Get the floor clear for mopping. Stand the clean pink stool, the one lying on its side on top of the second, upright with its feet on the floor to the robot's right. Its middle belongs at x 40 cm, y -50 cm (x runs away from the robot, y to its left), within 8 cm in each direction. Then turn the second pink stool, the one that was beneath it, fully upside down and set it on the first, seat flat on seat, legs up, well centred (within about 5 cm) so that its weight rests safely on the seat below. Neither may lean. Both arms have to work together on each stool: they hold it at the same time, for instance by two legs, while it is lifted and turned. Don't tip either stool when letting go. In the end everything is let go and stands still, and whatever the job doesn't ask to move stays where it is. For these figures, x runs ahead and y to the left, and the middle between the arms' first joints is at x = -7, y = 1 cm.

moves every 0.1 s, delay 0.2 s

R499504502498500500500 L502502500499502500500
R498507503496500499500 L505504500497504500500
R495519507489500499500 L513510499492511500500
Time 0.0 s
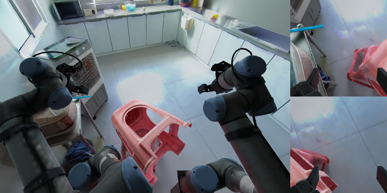C547 R587628378501587549600501495087 L403630381501589546600500498087

R493528511484499498500 L518514499489517499500
R490542514476500499500 L527520498485525499500
R489548515473500499500 L531523497483529498500
R488554514470503501500 L537525495482534497500
R488555513469504502500 L538526494483536496500
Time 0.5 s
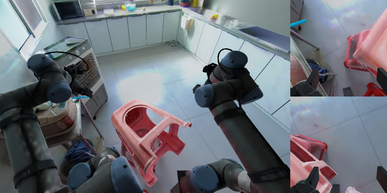C547 R583642383502597523600499496087 L412638380512595528595496470087

R487556511469507504500 L539526494484537494500
R487555510470508505500 L539527495485537493500
R486556509471510507500 L539527495485537491500
R486555508471511507500 L540527495486537490500
R485556508470512507500 L539526496486536489500
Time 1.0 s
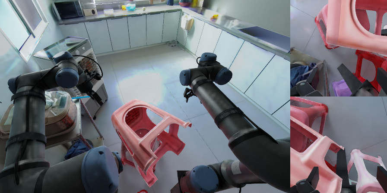C547 R578667388495597476599502486087 L430650377527596491563476427087

R484555507470512507500 L538526496486535488500
R484556506470511508500 L537526496485535488500
R484556505470511508500 L536526496484535488500
R484557503469509507500 L534526496483534488500
R483557501468508507500 L532526496482534489500
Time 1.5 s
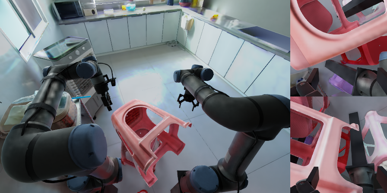C547 R570692390476575438594503467087 L447662374527584454511450414087

R483556497468506507500 L530525496481534490500
R483555495469505508500 L529525497480534491500
R483551491470503508500 L525524497480533493500
R483548489471502508500 L523523497480532494500
R484538486475500507500 L517519497482528496500
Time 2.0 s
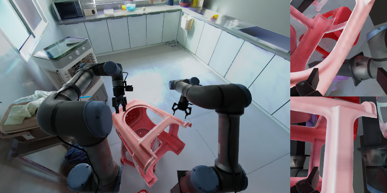C547 R563717389462534414591496458087 L460673372505562422462429441087

R485532485479499506500 L514517498484523498500
R489519486486499504500 L507512497490515499500
R492512488492500502500 L504508497495509500500
R496503494 L500503497498503500500
R498502497 L501502499
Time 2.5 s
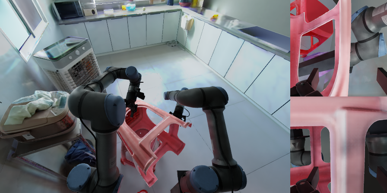C547 R557729383461504408591492460087 L466680371480545413445421472087

hold
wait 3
R500500497 L500501497
R499500494 L500502495
R498500486 L498506487
R496500481 L498508481
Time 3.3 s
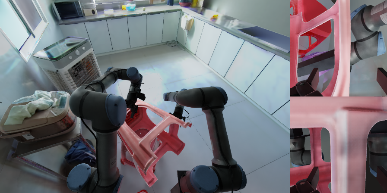C547 R556730381460503408591492460087 L466681370479544413445421474087

R493500474 L496511474
R490500472 L496512472
R490499473 L495512473
R491499476 L495512475
R493499483 L496508483
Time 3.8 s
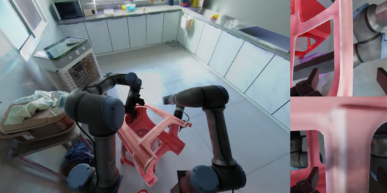C547 R553730371460503408591492460087 L464685359479544413445421474087

R495499489 L497505489
R498499496 L499501496
L499501498
hold
hold
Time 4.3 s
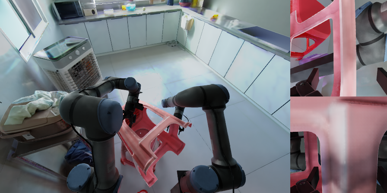C547 R551730366460503408591492460087 L463688355479544413445421474087

hold
R500500499500500500460 L499500499500500499460
R499500498500500500460 L499501498500500499460
R499500498499500500460 L499501498500500499460
R500500499500500500460 L500500499500500500460
R500500500500500500460 L500500500500500500460
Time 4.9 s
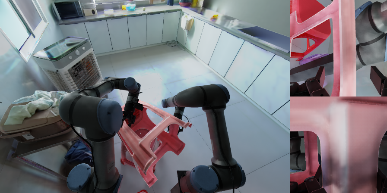C547 R551730366460504408591492460073 L463688354479544413445421474056

R500500500500500500460 L500500500500500500460
L500500500500500500464
L501498501500500500471
L501498501500500500471
L501498501500500500471
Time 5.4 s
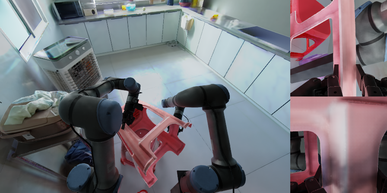C547 R551730366460503408591492460073 L462688354479544413445421474028

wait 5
R501498500 L500497500
R501495500 L500494500
R504484500 L502484500501500500490
R507475501502501500490 L505475501502501500490
R517465503504502500490 L515466503504502500490
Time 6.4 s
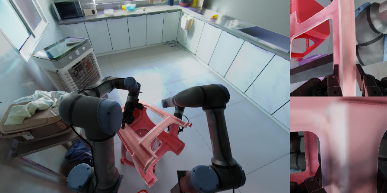C547 R551728366460503408591492460073 L463686354479544413445421474028

R525461504506503500490 L522463506506503500490
R538460506508505500490 L534463509508505500490
R545462507510506500490 L541466511510506500490
R555469509511507500490 L550474515511507500490
R558473511512507499490 L552480517512508500490
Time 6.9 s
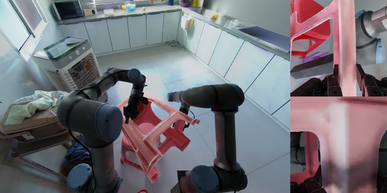C547 R563712367455512411589496454073 L475670357474552419443424469029

R561481512512508499490 L555489521512508500490
R562485513513508499490 L555493522512509499490
R563494514513509499490 L557503526512509499490
R563499514513509499490 L557508527512509499490
R561510514512510499490 L556517530511510500490
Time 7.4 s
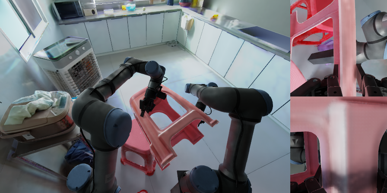C547 R590704372445528421583504444073 L500665366466567433437431463029

R559517513511510500490 L555521531511510500490
R556530513511510501490 L553530532511511500490
R553536512511510501490 L552535531511510501490
R547549511511510502490 L548542529511510502490
R542555509511510503490 L545545528511510504490
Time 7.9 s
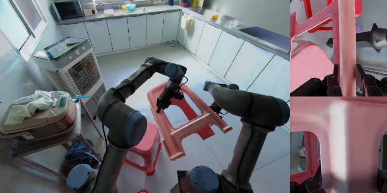C547 R616713378434541437573514433073 L525675379458577452431438462029

R534563508511510505490 L539549523511510504490
R530565507512509505490 L536549521511509505490
R523569506512508506490 L531551515512508505490
R521570506513508505490 L530550512512508506490
R517571505513508506490 L526551508513508506490
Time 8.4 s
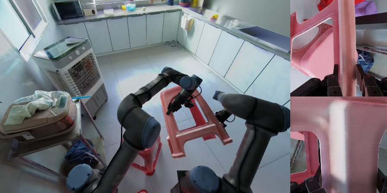C547 R631740381424546455561530427073 L543697388447580472429440462029

R516570505514507505490 L525551506514508506490
R514570506515507506490 L523551502515507506490
R513569506516507505490 L522552501516507506490
R512568507516507505490 L520552498516507505490
R511567508517507504490 L518553497517507504490
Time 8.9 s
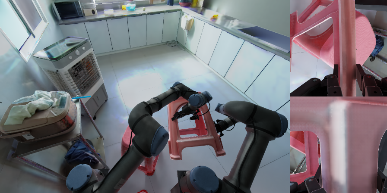C547 R638772383416547474550551429073 L555719390439579497429443458029

R512566509518506504490 L517555495517507504490
R512565509519507503490 L517555494518507504490
R514563509519507502490 L517556494519507503490
R514561510519507502490 L515557493519507502490
R516559511520507501490 L515559493520507501490
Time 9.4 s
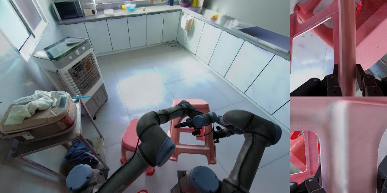C547 R643801387412547497539571441073 L563744388436573524427452451029

R516557512521507500490 L514560493520507501490
R519554512521508499490 L513561495521507500490
R519552512521507498490 L513562495520508499490
R521549512520507498490 L512562496520508498490
R521546511519507497490 L512561497519507498490
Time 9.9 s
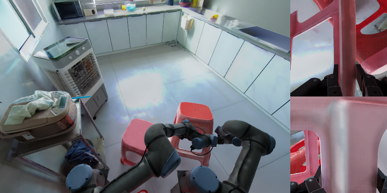C547 R650826392413544521534586462073 L570771384441561552421469447029

R520542510517506497490 L511556498517506497490
R520537509515506497490 L510552500515505497490
R515531507511504497490 L507543500511504498490
R512526505508503498490 L505535501508503499490
R506517503504501499490 L502522501504502500490
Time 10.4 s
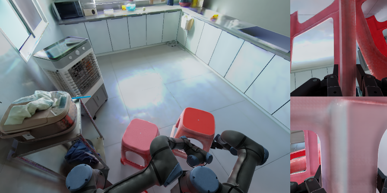C547 R659845396418541539536591480073 L575796383449548571415486449029

R504511502 L501513500
R502503501 L500504501
L499502501
R502499501
R502499501
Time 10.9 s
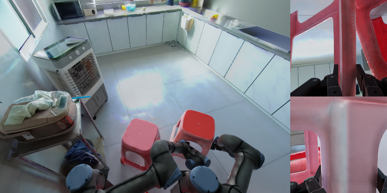C547 R660850397418540541536592483073 L575802383450546573415488450029

R502499501
R502499501
R502499501
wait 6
R501500501 L499501500
R501501501501501499490 L499502500
R501504501 L499505500
R502507501502500499490 L499508500502500500490
R502511502 L500511500
R501513502 L500513500
R501514502502500500490 L499514501
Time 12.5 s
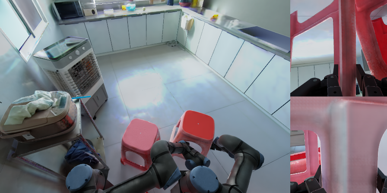C547 R660852397418540542537592484073 L575805383450546574415489449029

R501514502 L499514501
R501512501 L499512501
R501510501 L499510502
R501507500 L499506501
R501505500 L499504501
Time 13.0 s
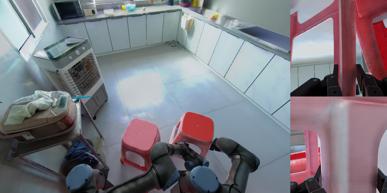C547 R660858398418539542537592485073 L575811383450546574415489449029

R501502500 L499501502
hold
hold
hold
hold
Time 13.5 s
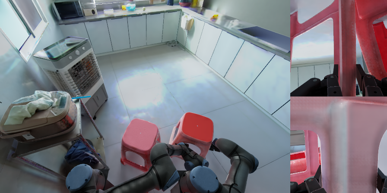C547 R660859398418539542536592485073 L575812383450546574414489449029

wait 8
R501502500500500499514 L499502501501500500540
R501504500500500499514 L499504501501500500540
R501504500500500499514 L499504501501500500540
R500502500500501500512 L499502500500500500540
R498501499 L498502500500500501539
L499501500500500501526
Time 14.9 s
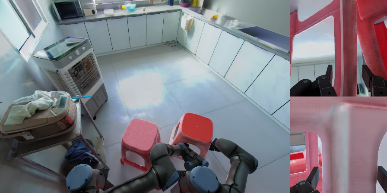C547 R661860398419540543538592486087 L575813383451545574414490449061

L499501500500500501514
hold
hold
hold
hold
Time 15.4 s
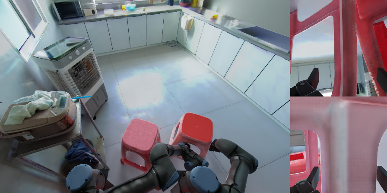C547 R660860398419540543537592485087 L575813383450545574415489449087

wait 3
R503499499 L502498498
R505498498 L503497496
R514494494 L509492488
R521490490 L515487482
R533485479499500501500 L517485476498500499500
R538482471497500502500 L515488475495500500500
R535483454493502504500 L503499474485499502500
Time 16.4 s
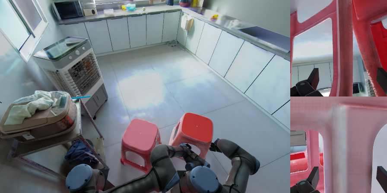C547 R667857394419540543537592485087 L578811377450545574415488449087

R526486444489503506500 L493509475476498504500
R514487434486504509500 L486514472468499504500
R508486433485504511500 L486515470465499503500
R497484431484504513500 L489511464462501499500
R492482431484504514500 L492507463460501497500
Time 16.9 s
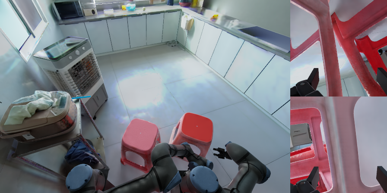C547 R677850369416537540526591469087 L574815364445565553417465457087

R481480434485504515500 L499498461460503492500
R476478438486504515500 L504493461460503489500
R466476445487504516500 L511483462462504483500
R461474450487504516500 L516476464463504480500
R452471458487504517500 L522463471467503475500
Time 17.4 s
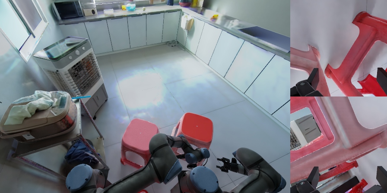C547 R668841341411526538502585448087 L573816347455589505411456486087

R447469464488504517500 L526456476469503473500
R440468474489505517500 L528444487474501471500
R435467480490505516500 L530439495477500470500
R431466491490506515500 L527432509483497470500
R429465497490505514500 L525431516486495470500
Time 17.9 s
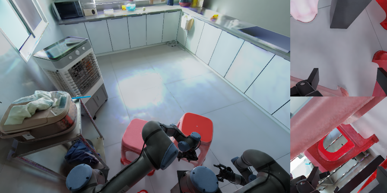C547 R642827326409508542476571434087 L583797336492592462400492503087

R427465505490506513500 L519430528491492474500
R427465508490505511500 L515432535492490477500
R426465512490506510500 L507436547495487483500
R428465513489505509500 L502441552496486486500
R429466515488505509500 L494450562498482493500
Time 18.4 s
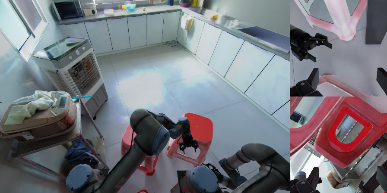C547 R609811329413497549458554427087 L591768348531580448405530489087

R431467516487505508500 L490456568497479497500
R436470516487505508500 L481468575497475504500
R441472515486505507500 L477476578496473508500
R450478514486504507500 L470489580496471514500
R455482513485503506500 L467497579495470517500
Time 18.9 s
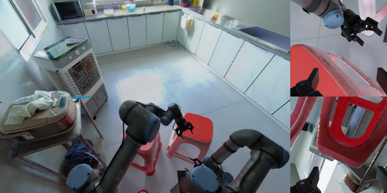C547 R579797336418496557446533423087 L585751378548577458415529456087

R465490512485502506500 L461508574495470521500
R468493510485502507500 L458516569495469522500
R474501510485501507500 L454522564495469524500
R475504509484501507500 L452524561495469524500
R479510509483500508500 L450527555495470525500
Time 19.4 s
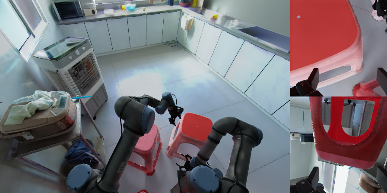C547 R563791342420501560440509420087 L568755411538589474441501419087

R480513509482500509500 L448529551496470526500
R481520509481499510500 L444532545497470527500
R481525509480499510500 L442533542497471528500
R482531509478499511500 L439534535498472529500
R482535509477498511500 L438533531499473531500
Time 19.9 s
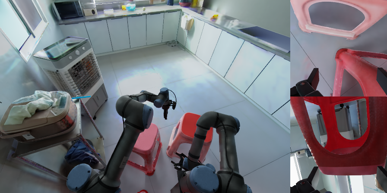C547 R554798347419506559442478422087 L544769434509598480488481403087

R481543508474498512500 L436534522501475532500
R480547507473497513500 L436534519501477533500
R480554506469498514500 L436534510501481533500
R480557505468497515500 L437533507501484533500
R480561504465497515500 L441531498501489532500
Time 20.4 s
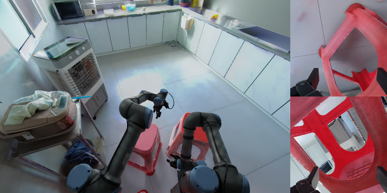C547 R546816352416511552453439437087 L516784445468592477534488407087

R480563504463497515500 L444530495501492531500
R481562503462497514500 L450529488499496529500
R481560502462497513500 L455528485498499526500
R484549500468497511500 L464525483496501520500
R486541500472498509500 L470521483496502516500
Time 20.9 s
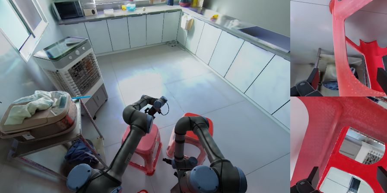C547 R537843355410517540473406480087 L491797442432568472545508411087

R491525500482499506500 L481515488496502509500
R493516500489499503500 L487511492498502505500
R497505498496499501500 L495505497
R499503498 L498502499
R500501497 L501497503
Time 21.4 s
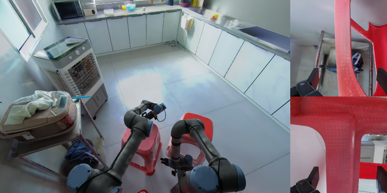C547 R533855356408518533483402506087 L482805436422555471541511409087

R500501498 L501497502
R500501498 L501498501
R500501498 L501498501
L501497502
L500498501
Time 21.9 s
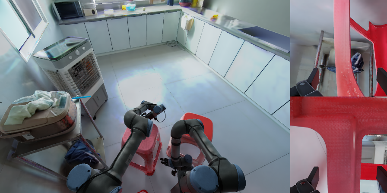C547 R533855355407518533483402506087 L482804437422555471541511409087

hold
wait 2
R498500501 L498502500
R496501502 L496503499
R488502506 L490508498
R483503507 L485511496
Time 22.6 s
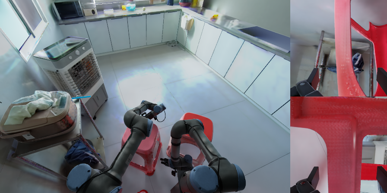C547 R532855356407518533483402506087 L481804437422556471541511410087

R476503509 L480515495
R474504509 L478516493
R474505509 L479515493
R476505508 L480513493
R484503506 L486509495
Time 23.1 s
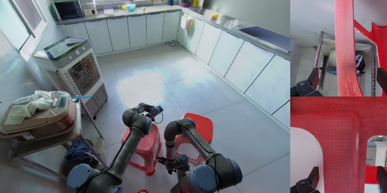C547 R523857360407518533483402507087 L473811434422556471541511410087

R489502504 L491506496
R496501502 L497502499
R498500501
hold
hold
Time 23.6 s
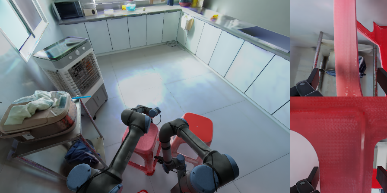C547 R518858361407518533483402507087 L469813433422556471541511410087

hold
R499500501500501500460 L499500500499500500460
R498500501500501500460 L498501500499500500460
R498500501500501500460 L498501499500500500460
R499500499500500500460 L499503498500500500460
R500500499500500500460 L499502498500500500460
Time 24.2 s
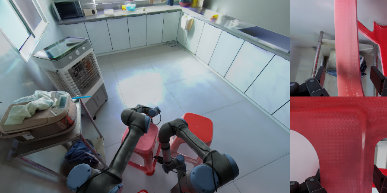C547 R518858362408518534483402507070 L469813433422556471541511409056

R500500499500500500460 L500500500500500500460
R500500499500499500460 L499501499500500501465
L500501499500500500466
L500501499500500500466
hold
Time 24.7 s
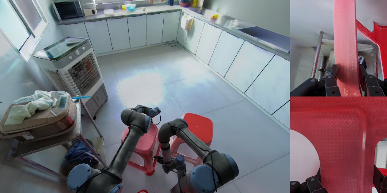C547 R518857362408518533483402507070 L469813433422555471541511410034

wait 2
R500498499 L500498500
R500495499 L499494501
R500484500 L498483501
R499476503501500499490 L498472502502500499490
R497464506503500498490 L496458503503500498490
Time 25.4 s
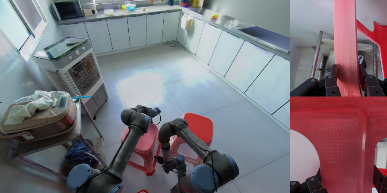C547 R518856361407519533483402507070 L468812432422555471541511409034

R496458509505501498490 L494450503505500498490
R495450513507501497490 L491438504507500497490
R495446515508500497490 L490432504509500496490
R496442519509500495490 L489427504510500495490
R496442519510500495490 L489426504510500495490
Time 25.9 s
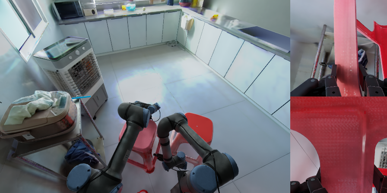C547 R516837365408520535479402499070 L465790433424560476542516410034

R497442521511501495490 L490425504511501495490
R498442522511501495490 L490426504511501495490
R499442523512501495490 L491426504512501494490
R501442524512501494490 L492426503512501494490
R503443525513502494490 L494427503513501494490
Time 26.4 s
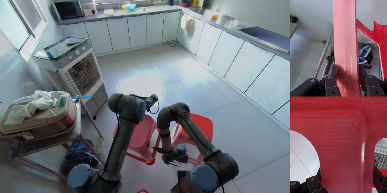C547 R515811374410521539471406484070 L461758434429569487543527413034

R504442525512502494490 L496427503513501494490
R506442526513502495490 L498428503514501494490
R508442526513502495490 L499429502514502494490
R511443526514503494490 L502430502514503494490
R512442526514503494490 L503431502514503494490
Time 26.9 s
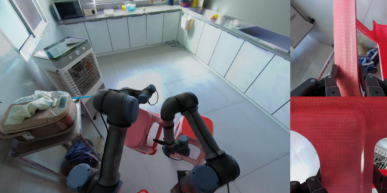C547 R517785385413521545462414467070 L459726435436577503544539419034

R516442527514503494490 L507432502514503494490
R518443527514503494490 L509433502515503494490
R522443527514504494490 L513435502515503494490
R523444526515504494490 L515437501515503494490
R528445526515505494490 L520439501515504494490
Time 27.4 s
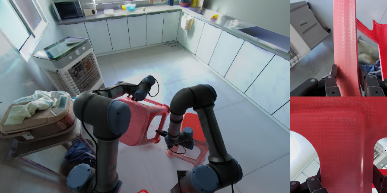C547 R524759396417519553452427451069 L462696436445580523545552427034

R530446525515505494490 L521441501515505494490
R534447524515505494490 L526445501515506493490
R537448523515505494490 L528447501515506493490
R541451522515506493490 L532452501515506493490
R543452521515507493490 L533454501515506493490
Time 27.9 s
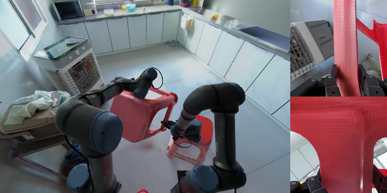C547 R538736406423513562442445440069 L472671437455578544546562437034

R546455519514507493490 L536459501515507493490
R548457517514507493490 L538462500514507493490
R551460514514508493490 L540468500514508493490
R553461512514508492490 L541471500513507492490
R554464510514508492490 L543475500514508491490
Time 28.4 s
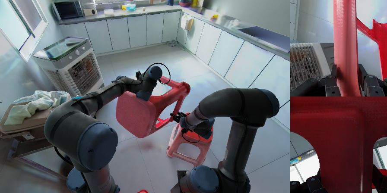C547 R559716413431507572430466437069 L488654437469570564547570447034

R555465509513508492490 L543478500513508491490
R556468505513509492490 L544482500513509491490
R557469503512509491490 L544486501512509491490
R557471500512510490490 L544491500512509491490
R557472499512510490490 L543493500511509490490
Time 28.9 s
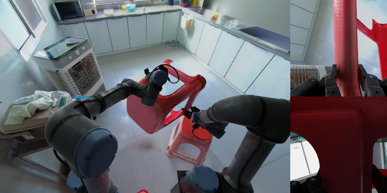C547 R583702415441500581420488442069 L507644437488558580551573455034

R556473496512510489490 L543497500511510490490
R556473494512510489490 L543499500511510489490
R555474491511511488490 L541503500511510488490
R553474489511511488490 L540505500510510487490
R552474487510511486490 L539509500510511487490
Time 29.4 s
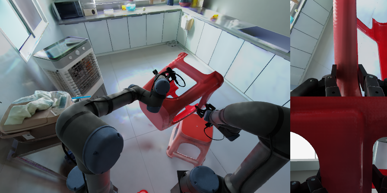C547 R608691413454495589412511455069 L526642437509544589557571459034

R551474485510511486490 L540510500510511486490
R548474481510511485490 L538514500510511485490
R545475480510511484490 L537516501509511484490
R541474477510512483490 L535520501509512484490
R538474476509512482490 L535522501508512483490
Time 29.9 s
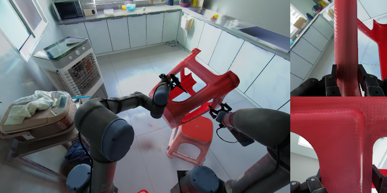C547 R629680405467490594411537473069 L543647437532525591566563459034

R533473473509512481490 L534524501508512481490
R530473473509512480490 L533527501508512480490
R523474471508511479490 L531529500508512479490
R519474471507511479490 L531531500507512479490
R513475470506511478490 L529534499506512478490
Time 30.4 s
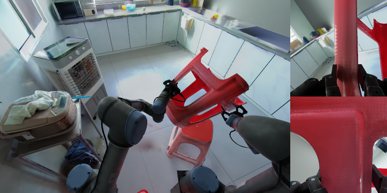C547 R643670393481485597423564494069 L557658438552501586575548454033

R508476470506511477490 L528535499505511478490
R502477470506510476490 L527538498505511477490
R498477471505510476490 L527539497504510477490
R491480472505509476490 L526541496504510476490
R488482473504509475490 L525542494503509476490
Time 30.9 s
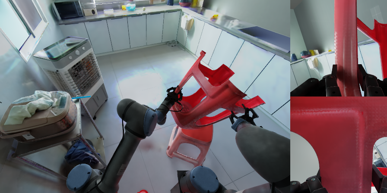C547 R646660379491483598451587510069 L569673438561475575579524444033

R483488475503508476490 L523544493503509477490
R481491477502508476490 L521545491502508477490
R480498481502506480490 L517543491502506481490
R482502484502505482490 L514542491501505483490
R487509490501503488490 L509536493500503489490
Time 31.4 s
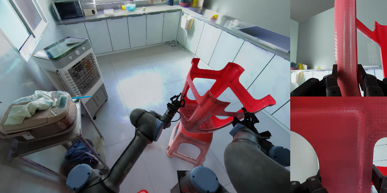C547 R638656368496482598487598517069 L578692436556451567576497435032

R490512493501502491490 L507533494500503492490
R496510498501501496490 L503522496500501497490
R499507499 L502515497
R501501501 L501506497
L502504497
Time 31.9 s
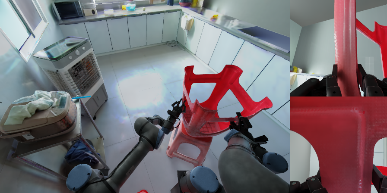C547 R633661365497482598498598518069 L580704434552445566573489433032

R501498501 L502502498
R502497501 L502501498
R501497500 L501501498
R501498500 L501501497
R501498500 L501501498
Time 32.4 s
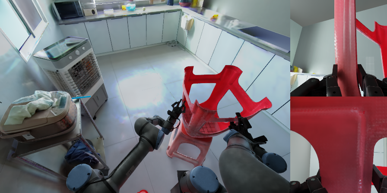C547 R634661365497482598498598518070 L581705434551445566573489433032

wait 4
R500501500
L500502499
R499504500 L500505499
R499506500 L499507499
R498510500 L499510500
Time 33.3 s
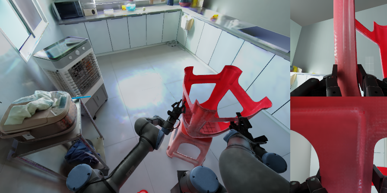C547 R634661365497482598499598518070 L581705434552445565573489433032

R498512500 L499512500500500499490
R497514500 L499514500
R498514500 L499515500
R498514500499500500490 L499515500
R498514500 L499514500
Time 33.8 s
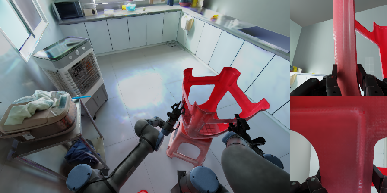C547 R633666365497482598499598518070 L580710433551444565573489433032

R498512500 L500512501
R499511500 L499509501
R499507500 L500506501
R499505499 L499504501
R499503499
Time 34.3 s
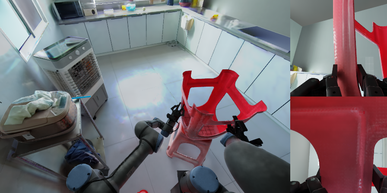C547 R633670365497482598499598518070 L580715433552444565573489433032

R499502499
R499502500
R499501500
R499501500
hold
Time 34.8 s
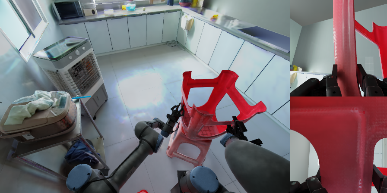C547 R633671365497482598499598518070 L580716433551444565573489433032

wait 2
R499503500500499500517 L500502500499500500540
R499505500500499500518 L500505500499500500540
R500504500500500500517 L500504500500500500540
R500502499500500500515 L501502500500500500540
L501501500500500500536
L500502500499500500524
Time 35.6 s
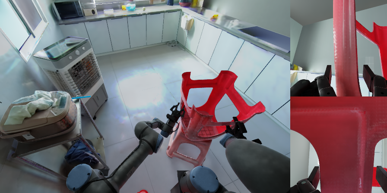C547 R633672365497482598500598518087 L580716434551444565573488433064

L500501499500500500511
hold
hold
hold
hold
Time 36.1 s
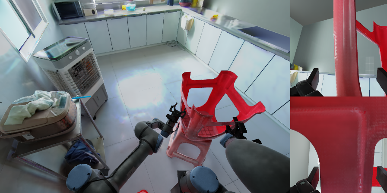C547 R633672365496482598500598518087 L580717434551445566573488433087

R500501498 L499502498
R501501495 L498503497
R501502487 L493508491
R501503481 L490511487
R501505471 L484514482
R502505466 L481514480
R503505459 L474514480
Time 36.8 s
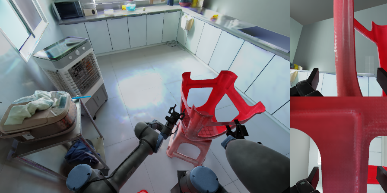C547 R633673359496482598499598518087 L577721429551445566573488433087

R503505458 L470513482
R503504458 L468510485
R502504460 L469508487
R502502466 L472505491
R501502471 L476503493
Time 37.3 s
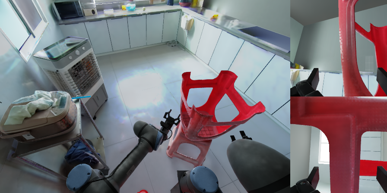C547 R634675340496482598500598518087 L564728421551445566573488433087

R501501481 L484501496
R501501487 L490500498
R501500495 L496499500
L498498501
L499498501
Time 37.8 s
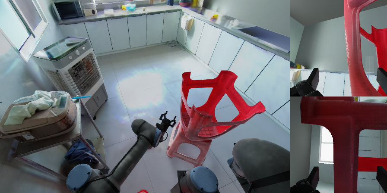C547 R634676332496482598499598518087 L557729419551445566573488433087

L499498501
hold
hold
hold
hold
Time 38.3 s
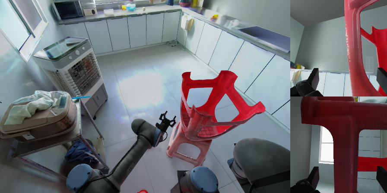C547 R634676332496482598499598518087 L557729419551445566573488433087

hold
hold
hold
hold
hold
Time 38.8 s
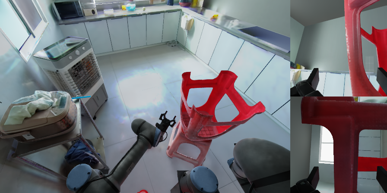C547 R634676332496482598499598518087 L557729419551445566573488433087

hold
hold
hold
hold
hold
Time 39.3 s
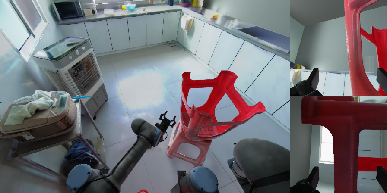C547 R634676332496482598499598518087 L557729419551445566573488433087

done
